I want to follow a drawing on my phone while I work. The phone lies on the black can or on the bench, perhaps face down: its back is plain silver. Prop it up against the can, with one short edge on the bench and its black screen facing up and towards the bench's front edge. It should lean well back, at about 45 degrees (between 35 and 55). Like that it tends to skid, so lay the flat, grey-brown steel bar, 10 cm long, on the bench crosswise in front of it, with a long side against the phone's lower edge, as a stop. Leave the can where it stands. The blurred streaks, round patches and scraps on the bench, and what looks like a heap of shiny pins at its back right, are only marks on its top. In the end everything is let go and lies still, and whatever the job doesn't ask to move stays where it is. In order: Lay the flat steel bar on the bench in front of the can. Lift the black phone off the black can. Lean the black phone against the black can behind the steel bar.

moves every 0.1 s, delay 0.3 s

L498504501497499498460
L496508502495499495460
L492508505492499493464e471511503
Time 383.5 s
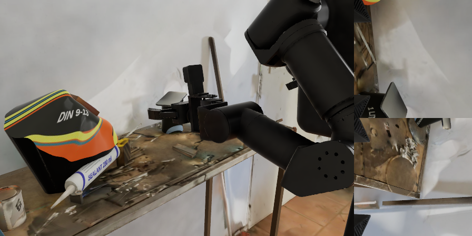C521 R609587563430557543553501585103e691546459 L486584493447525581584503555101e569564372

L488512505489498491481e461518510
L490509508488498492494
L490508509488497491500
L493505511489497490500
L493502511490497491500e468528560
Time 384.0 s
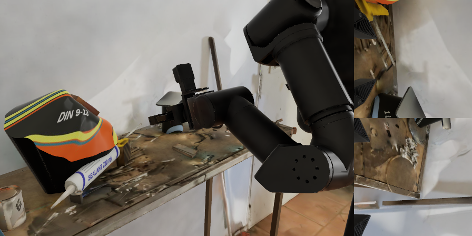C521 R609587563430557543553501585103e691546459 L485594493450548572582500557063e560570378

L498502512490497491500e462520559
L498505509489496491500
L500506509488496490500
L505513503484496487500e438492521
L512515503481496484500e408469492
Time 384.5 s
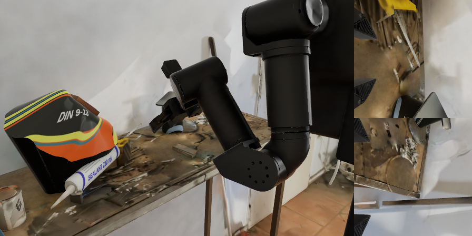C521 R609587563430557543553501585103e691546459 L487601497459571557579498561062e542580400

L515517500478496482500e385445478
L516525490474496483500e383429483
L511526484473496487500e404427500
L507518489478497491500e433440518
L504507499486498494500
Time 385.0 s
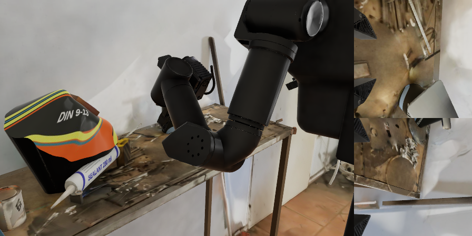C521 R609587563430557543553501585103e691546459 L498608501480592533574492566062e511568405

L502501504492499497500
L503502504494499497500e484481518
L505503503494499496500
L503502503494499496500
L505502504495499496500e492489514
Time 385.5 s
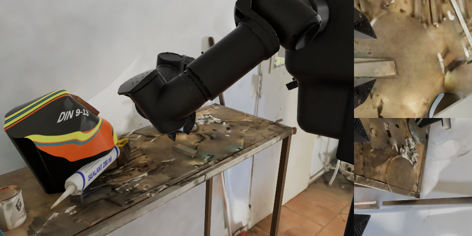C521 R609587563430557543553501585103e691546459 L503613499491599512572498569062e490551411

L503502503497499498500
L503501503497499498500
L505502502496499497500
L505503503496499497500e494489512
L502501502e495491507
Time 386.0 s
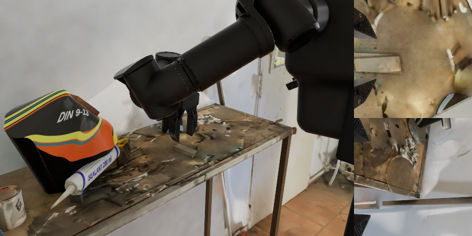C521 R609587563430557543553501585103e691546459 L506614500498600502571499571062e486546417

L497499502
L498499501
hold
hold
hold
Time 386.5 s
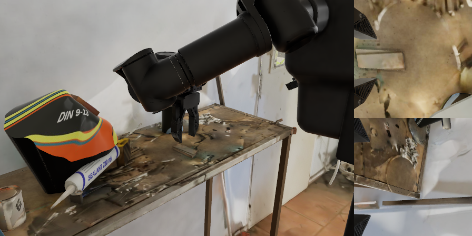C521 R609587563430557543553501585103e691546459 L507615500500600500570500571062e485544420

L500506500500501500500
L500512501500502500500
L501516501500503500500
L501515500e495491505
L501513499499502500500e494487505
L495508500
L497505502
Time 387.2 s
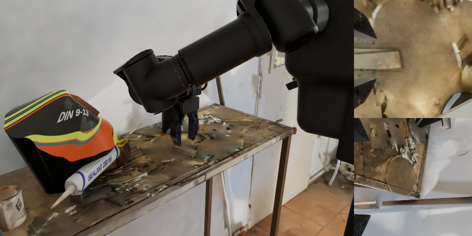C521 R609587563430557543553501585103e691546459 L508621501501600500572499569062e485544421

L500506501
L500507500e496492503
L501508499e496490503
L497505500
L497502501
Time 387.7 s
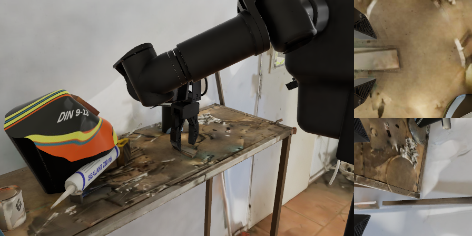C521 R609587563430557543553501585103e691546459 L508625501501600499573500568062e484541423

hold
hold
hold
L500499500501501500460
L500498500501501500460
L500498499500500500460
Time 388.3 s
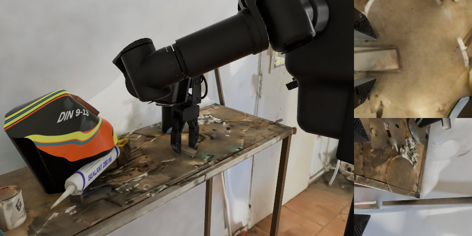C521 R609587563430557543553501585103e691546459 L507626501500600499573501568062e483540424

L500499500500500500464
L500499500500500500464
L500499500500500500464
L501488501
L501477501500502500490
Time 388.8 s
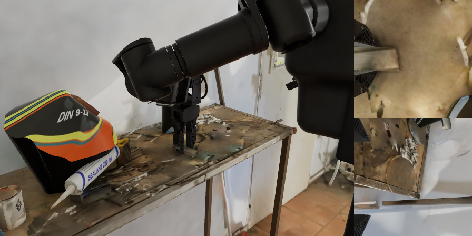C521 R609587563430557543553501585103e691546459 L507626501500600500573500568037e483539424

L503475506501510500490e493481508
L505479508501516500490e493479515
L506486509501519501490
L507491510501519501490
L509495509501519500490
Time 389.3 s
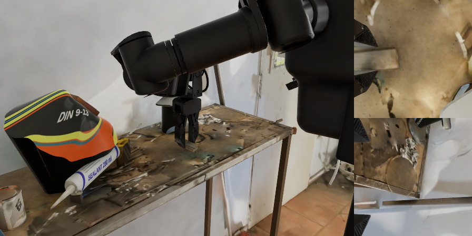C521 R609587563430557543553501585103e691546459 L510618501501600499582500558037e481535426

L508496510501519500490
L508497509500519501490e501488523
L509498509500519500490e502488523
L507497509501520501490
L507497509501519501490
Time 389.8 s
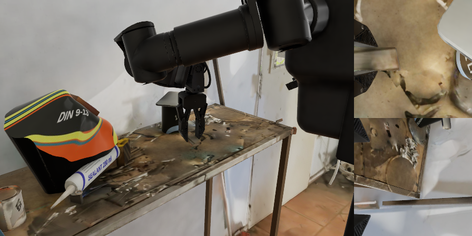C521 R609587563430557543553501585103e691546459 L514616504501600499597499526037e482531436

L510498508500519500490
L509498509501519500490
L509497509501520500490
L510497509500520499490
L512498509500519499490
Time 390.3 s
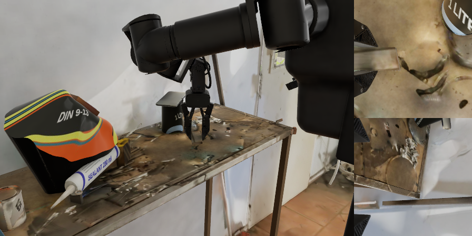C521 R609587563430557543553501585103e691546459 L518616507500600499599500490037e484529446

L512498509501519499490e506494516
L513499508501519499490e505493515
L510496508501520501490
L513499508501520500490
L516502508501520499490
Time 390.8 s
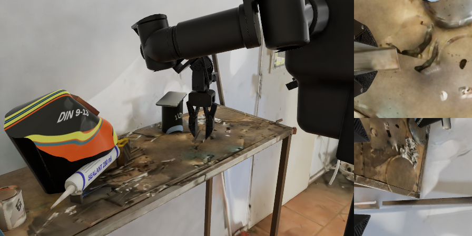C521 R609587563430557543553501585103e691546459 L522616511500600499588500453037e488528455

L512507505500517500490
L508509504500512500490e500477510
L504509502500508500490e500477509
L497506502501504502490
L498505501
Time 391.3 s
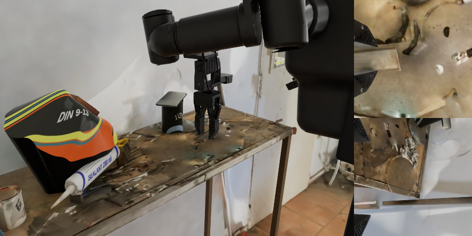C521 R609587563430557543553501585103e691546459 L529620514502600499572498431036e490525459

L501507500e501491504
L501507500e502489505
L495505502
L497505503
L501504501
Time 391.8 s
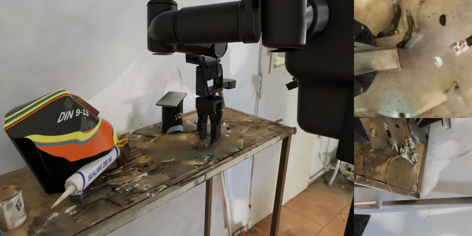C521 R609587563430557543553501585103e691546459 L528624514501600500570499429036e490520462

L502502500
Le501496502
Le501496502
L498498502
L499498502
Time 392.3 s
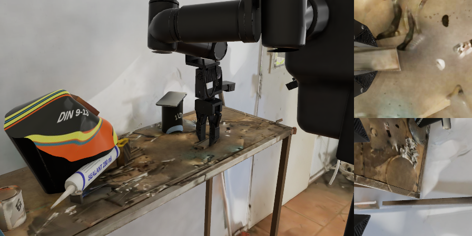C521 R609587563430557543553501585103e691546459 L528625514501600500570499429036e490519462

hold
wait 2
L500499501500500500540
L500498501500500500540
L500497501500500500540
L500497500500500500540
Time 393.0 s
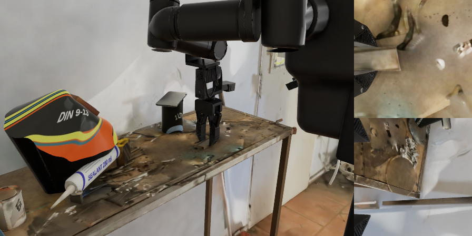C521 R609587563430557543553501585103e691546459 L528625514500600500570500429039e491518463

L500487499500500500531e499485502
L500477499500500500521e498477501
L493461503502497500510
L490450503502494500500
L485443506504490499500
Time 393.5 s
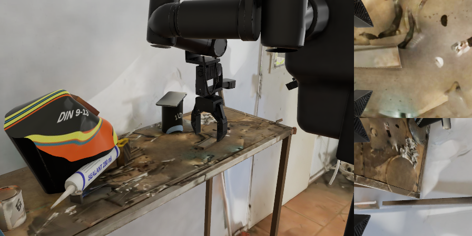C521 R609587563430557543553501585103e691546459 L528620514501600499570499429100e490513462

L483442507505488499500
L471450515506486499500e493465479
L463458524506484498500e496467483
L461474524505486499500
L466489524504490499500
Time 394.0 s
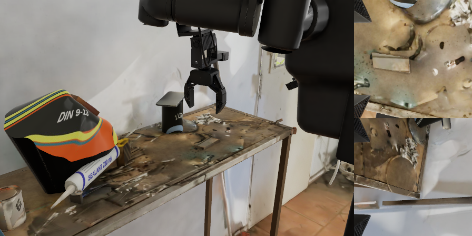C521 R609587563430557543553501585103e691546459 L522594516504600505582499442103e486501456

L471497522502491498500
L482499514501494499500e503494503
L484501513501495499500e504494504
L480501515501495499500
L479501516502494500500
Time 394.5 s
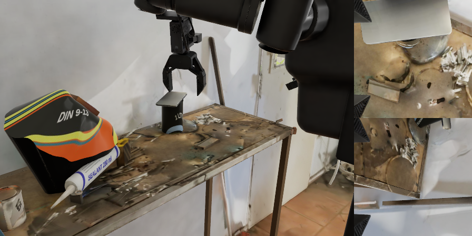C521 R609587563430557543553501585103e691546459 L506587528506599512591500459103e486494454

L486502512501495500500
L489503509501496499500
L494503505
L495503503
L494502504500499500500e503496504
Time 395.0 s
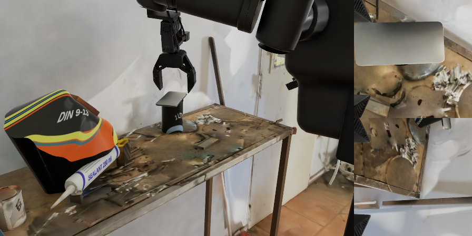C521 R609587563430557543553501585103e691546459 L499587535505599515594500466103e487493456

L494502505500498500500e503496504
L493501504
L494501505500498499500
L494501504
L495502503
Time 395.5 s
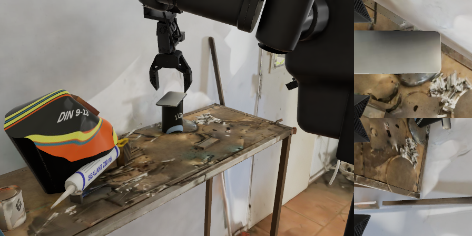C521 R609587563430557543553501585103e691546459 L496587537505599516595500468103e488493457

L499502501
L500502500
L500502500
L500502499
L501502499
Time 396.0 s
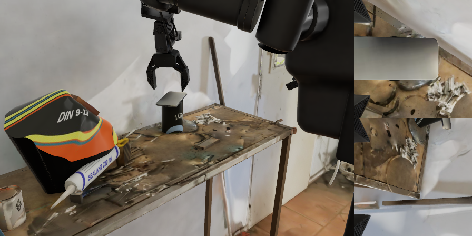C521 R609587563430557543553501585103e691546459 L494587539506599516595499470103e489493458

L501502499
L500502499
L500502499
L500502499
L500502499
L500502499
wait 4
L500507501501499500500
L500513502
L502515501
L500510501
L500507501
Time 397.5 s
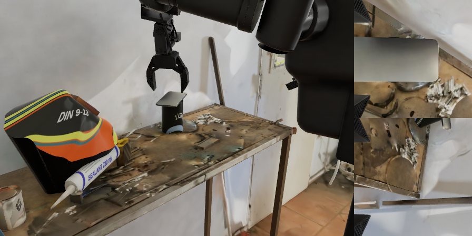C521 R609587563430557543553501585103e691546459 L494590539506598517596499471103e488494458

L500507502
L500508502
L499508501
L499507501
L500506502
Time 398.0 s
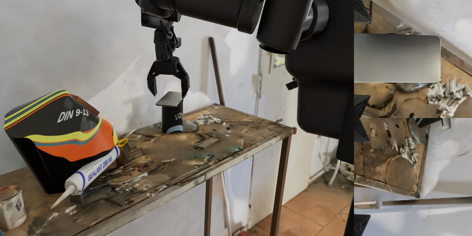C521 R609587563430557543553501585103e691546459 L494594539506598517596499470103e488497459

L500503501
hold
hold
hold
L499500501500500501460
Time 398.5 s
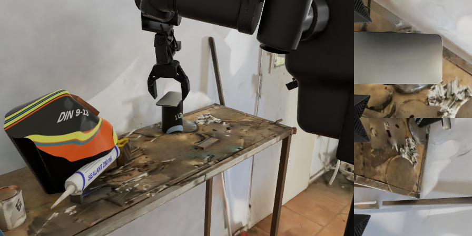C521 R609587563430557543553501585103e691546459 L494597539506598517596499471103e488498459

L499500501500501501460
L500500500500501500460
L501500500500500500460
L502500500500500500460
L501500500500500500460
L501500500500500500460
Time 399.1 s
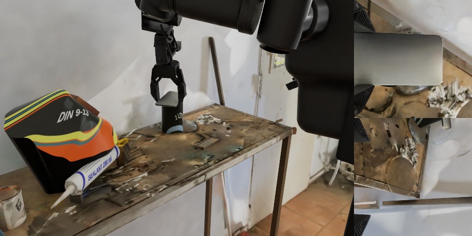C521 R609587563430557543553501585103e691546459 L494597540505598517595500470080e489498460

L502489500
L503479500500500499490
Re513487506 L511472499505499493490
Re517482509 L518472495509498488490
R496501495497497500500 L519481491511497485490
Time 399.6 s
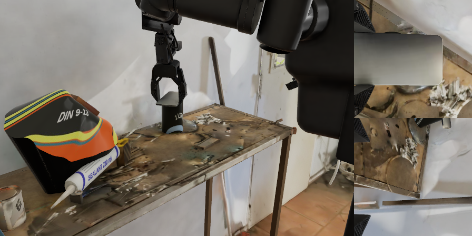C521 R609587563430557543553501585103e692546460 L494594539506599516596499470080e487498456

R489498492495496503500 L520487491512496484490
R479493488493493506500e513497523 L521493488510496484490
R473490484490491508500e515497531 L522494488510496484490
R486496491495494503500 L514496493506498490490e493517474
R484495492495494504500 L512497492506498490490e495518475
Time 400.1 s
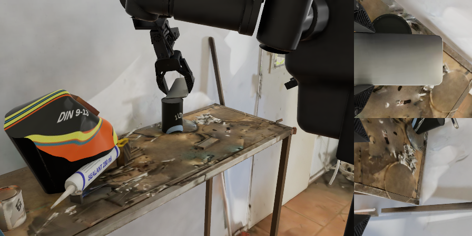C521 R602584558423555532546513588103e697544466 L507585534532588535594477473080e480501439

R475492484490491508500 L520493494509498486490
R481493490493493506500e505504524 L513497492506498490490
R481494491493493506500e504504525 L513496493506498490490
R474493484490491507500 L519492493509497487490
R481494489494493505500 L513497492506498490490
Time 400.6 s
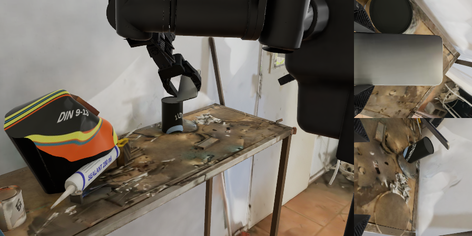C521 R593581552415550517534528590103e700545477 L513584531544578545589464474080e477508425

R480493490494493506500 L513498492506498490490
R474492484489491508500 L518493493509498486490
R481494489493493506500 L513497492505498490490
R481494490494493506500 L513499492505498490490
R474491484490491508500 L519493493509498486490
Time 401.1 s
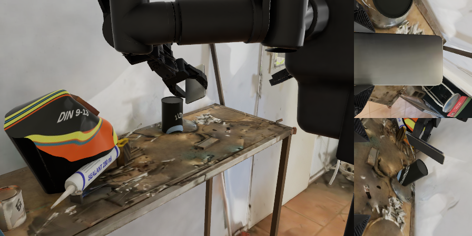C521 R581578545408540495516546587103e699550490 L521581528558558557581449471080e477514413

R480493488493493505500 L513499491505498490490
R480494488493493505500 L514500490505498490490
R474492483490491508500 L518493492509497487490
R480494488493493506500 L514500491505498490490
R479494488493494506500 L515500491505499490490
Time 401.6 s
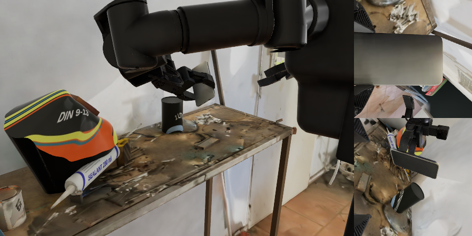C521 R571574539406529481501558582103e695555500 L527578525564541565572440467080e478519405

R474492483490491508500 L519493492509498487490
R480493487492493506500 L516499491505499490490e506514490
R479493489493493506500 L516500490505499490490e506515491
R476494485491492507500 L517493493508498487490
R479495487492493506500 L517499491505498489490
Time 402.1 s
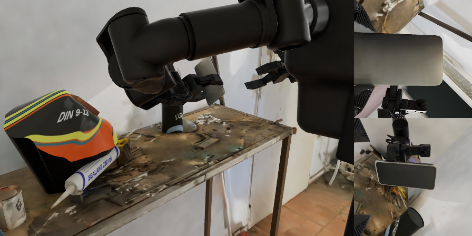C521 R560571532407513465483569571103e688561509 L535577521568521571561431462080e481525399

R482495489494494506500 L515499492504499491490
R484495490494495505500 L514496494505500492490
R485496491495496504500 L513497495504499493490
R488497492496496504500 L511498496503499494490
R491498494496497503500 L510497496503500495490
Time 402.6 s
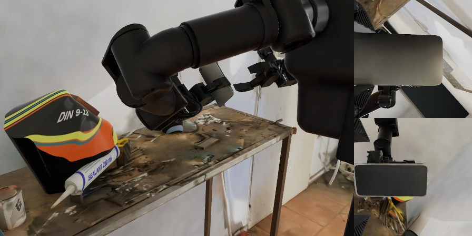C521 R550569526411498454468574559103e679567514 L541574518567501574550426456080e483530397

R494499497498499502500 L506497498502501497490
R495498497498498501500 L505498498502500498490
R495498497498498501500 L504498499502500497490
R495498497498498502500 L505498498502500497490
R495499496498498502500 L504498499502500498490
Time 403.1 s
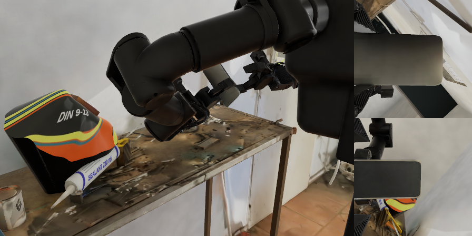C521 R546568523414492450462576553103e674570516 L544574516565493575546424453080e484533397

R495499497 L505498498501500497490
R495498497498499502500 L505498499502500497490
R497499498 L504497499
R498500499 L502499500
hold
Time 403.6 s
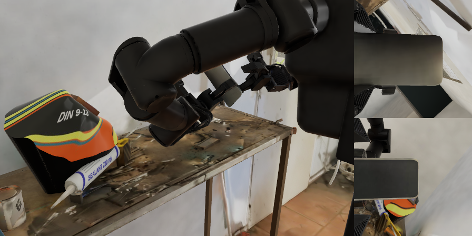C521 R544568521416488448459577549103e671571516 L546573515565488575542423452080e485535397

L500498500
L500498500
L500498500
L500498500
L500498501
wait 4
R495498497
R489497495
R486496492500499499500
R487496492
R490496493
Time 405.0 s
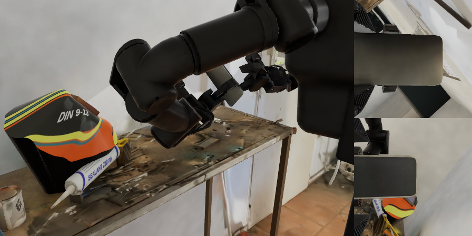C521 R542567521416488448458576549103e669572516 L547573515565487575542423451080e485536397

R492497494
R494498496
R495498496
R496499496
R496499496
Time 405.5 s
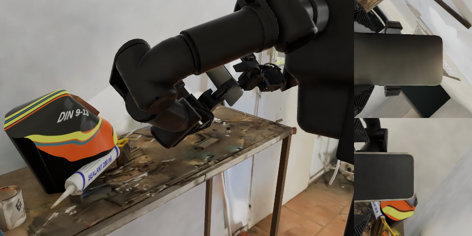C521 R536566518416488447459577549103e664574517 L547573515565487575542423451080e485536397

R496500496
R496500496
R496500497
R498500499
hold
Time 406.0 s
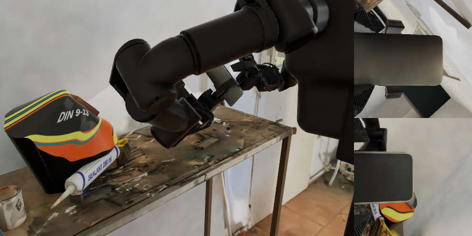C521 R534565516416488447458577549103e663575516 L547573515565487575542423451080e485536397

hold
hold
R500501499501499500460
R500501500501500500460
R501500500500500500460
R501500500500500500460
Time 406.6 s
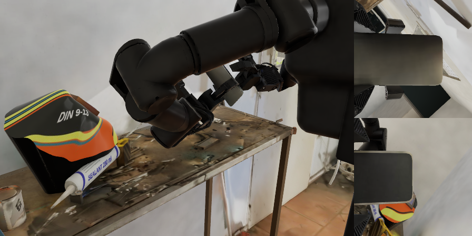C521 R534565516416488447458576549091e662575516 L547573515565487575542423451080e485536397

R501501500500500500460
R501501500500500500460
R501501500500500500460
hold
hold
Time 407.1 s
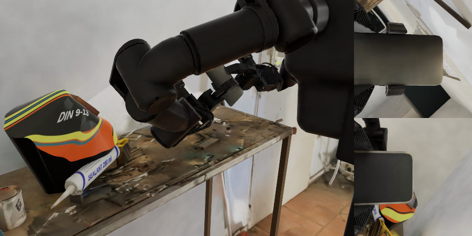C521 R534565516416488447458576549080e662575516 L547573515565487575542423451080e485536397

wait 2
L500500500500500500523
L500500500500500500523
L500500500500500500521
R499497500 L501501499499500500510
R499498500
R499498500
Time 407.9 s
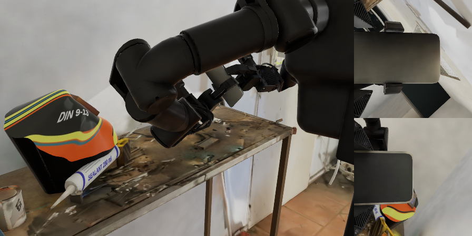C521 R534566516416489447458577549080e662575516 L547572515565487575542424451102e485535397

R499498500 L500502499
R499498500 L500502499
R499498500 L495500493
R499498500 L489498487
R498501501501502499490 L482496479
R497503502503504497490 L478495474
R498503502503503498490 L480496478
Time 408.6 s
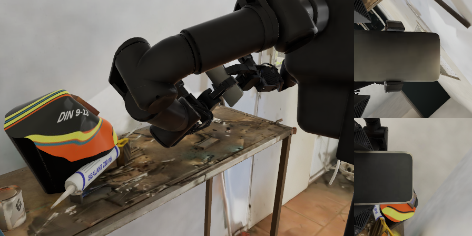C521 R534566516416489447459576550080e662575516 L544571512565487575541423451103e485532393

R496504502504505498490 L480496478
R494508504506508496490 L479494474
R495507503505507496490 L477495475
R494508505506508495490 L477494475
R492510506508510494490 L476494474
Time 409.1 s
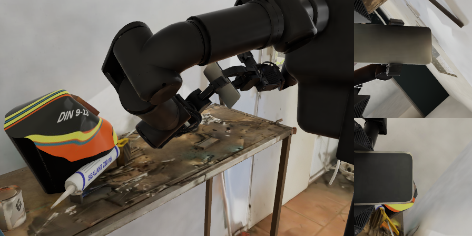C521 R531569517411498454468575558080e663576514 L535568500565487575541423451103e487525385

R494507503506508496490 L479497479
R494507503507509495490 L483498483
R492511505509512493490 L485497484
R491511503509512493490 L489499490
R491511502509512493490 L495501497
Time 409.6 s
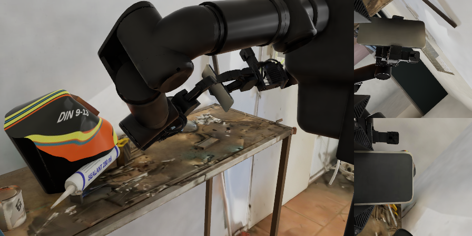C521 R527576521405515473490568573080e663577507 L524565488565487575541423451103e491518376

R491510502510512493490
R490510502509511493490
R490510501509511493490e493503494
R490510501510512493490e493503496
R490509501510511493490
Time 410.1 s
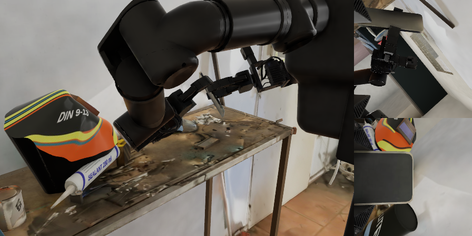C521 R523583525405532500518553583080e661579501 L523565487565487575542423451103e492517374

R490509500509511493490
R489509501509511493490
R488511500509511493490e482504500
R488511502510511493490e480504504
R488511502511511493490
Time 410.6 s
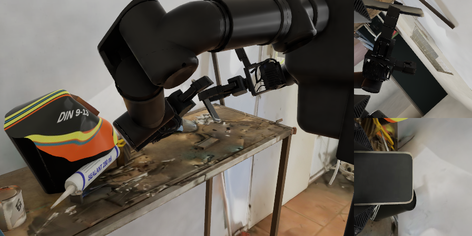C521 R519589528413543525542534584080e655581497 L522565487565487575542423451103e492517374

R488511502510512493490
R487512501509511493490e472503501
R487513502508510494490e474502509
R488511504507507495490
R491509503506506496490
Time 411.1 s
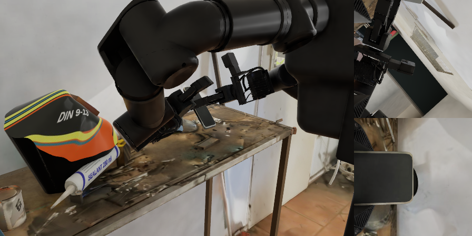C521 R514597531431548554565509575080e643583495 L522565487565487575542423451103e492517374

R494505503504504498490
R495505501e494499518
R497505504e496498524
R498504507
R498504504
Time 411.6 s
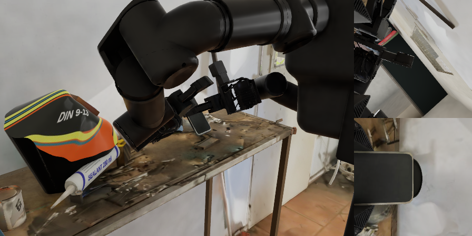C521 R511602532437548561571502571080e635583497 L522565487565488575542423451103e492517374

R498504503501501500490
R499504504e496498517
R498503503e496497520
R498502506
R499500502
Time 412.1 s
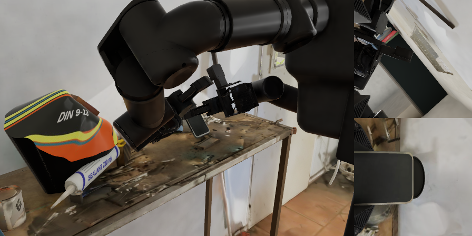C521 R510605533438548562571502570080e635583503 L522565487565488575542423451103e492517374

hold
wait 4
R500504501500500499490
R500508500499500498490
R500509499
R500507499498500499490e497498511
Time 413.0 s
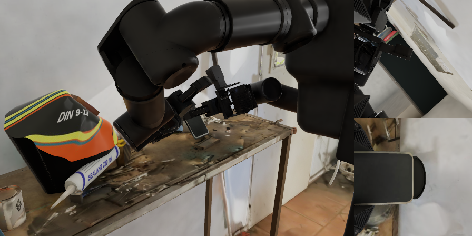C521 R510605534438547563571500570080e634582508 L522565487565487575542423451103e492517374

R500506499e497497514
R500505502500500498490
R500505500
R500505499498500498490
R500504499497500497490e495498509
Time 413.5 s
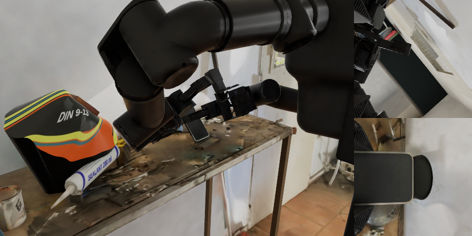C521 R510609534440550562571500570080e633581511 L522565487565488575542423451103e492517374

Re496498509
R499499502
hold
hold
R500501500500500501490
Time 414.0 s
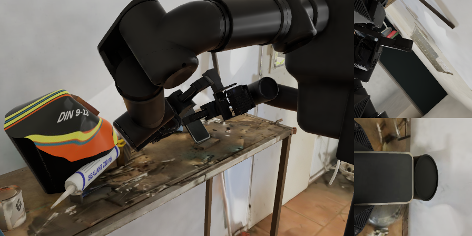C521 R510611534441554560571500570080e632581513 L522565487565488575542423451103e492517374

R499501500501500502490
R500503499500500500490
R502505497e498498507
R501503498e498498508
hold
hold
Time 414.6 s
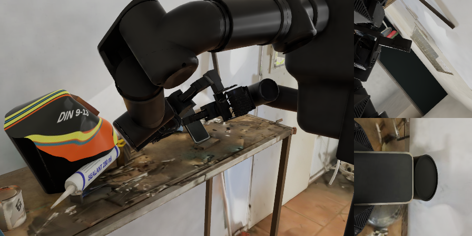C521 R510611533441553560572501570080e632581513 L522565487565488575542423451103e492517374

hold
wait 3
R501501500499500499524
R501501500499500499524
R500500501500500500521
R500499501501500500511
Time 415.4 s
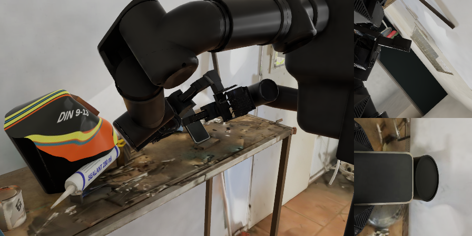C521 R510611533441554560571500570081e632580515 L522565487565488575542423451103e492517374

hold
hold
hold
hold
R503490497
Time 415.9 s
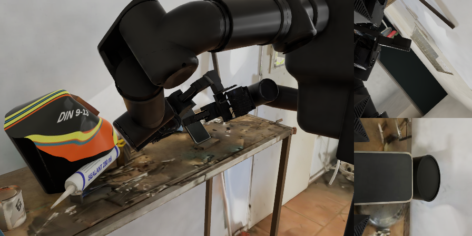C521 R510612533441554560571500570104e632580515 L522565487565488575542423451103e492517374

R507482493
R511469488
R515462486
R511465488
R508474491
R504486494e500503490
R500495497e500502491
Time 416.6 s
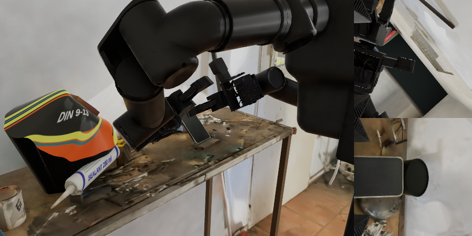C521 R516596527441554561571499570104e633581514 L522565487565488575542423451103e492517374

hold
hold
hold
hold
hold
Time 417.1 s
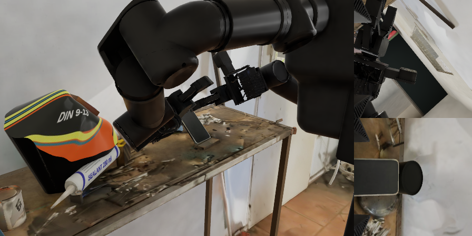C521 R517594526441554561571499570104e633581512 L522565487565488575542423451103e492517374

hold
hold
hold
hold
hold
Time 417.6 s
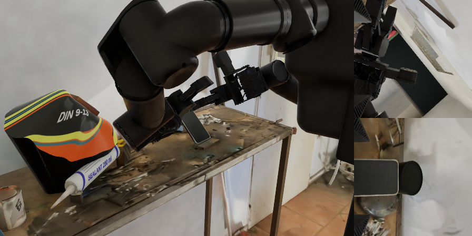C521 R517594526441554560571499570104e633581512 L522565487565488575542423451103e492517374

hold
hold
hold
hold
hold
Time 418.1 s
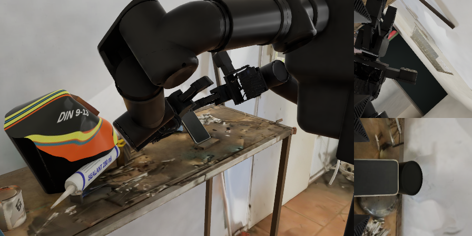C521 R517594526441554560571499570104e633581512 L522565487565488575542423451103e492517374

done
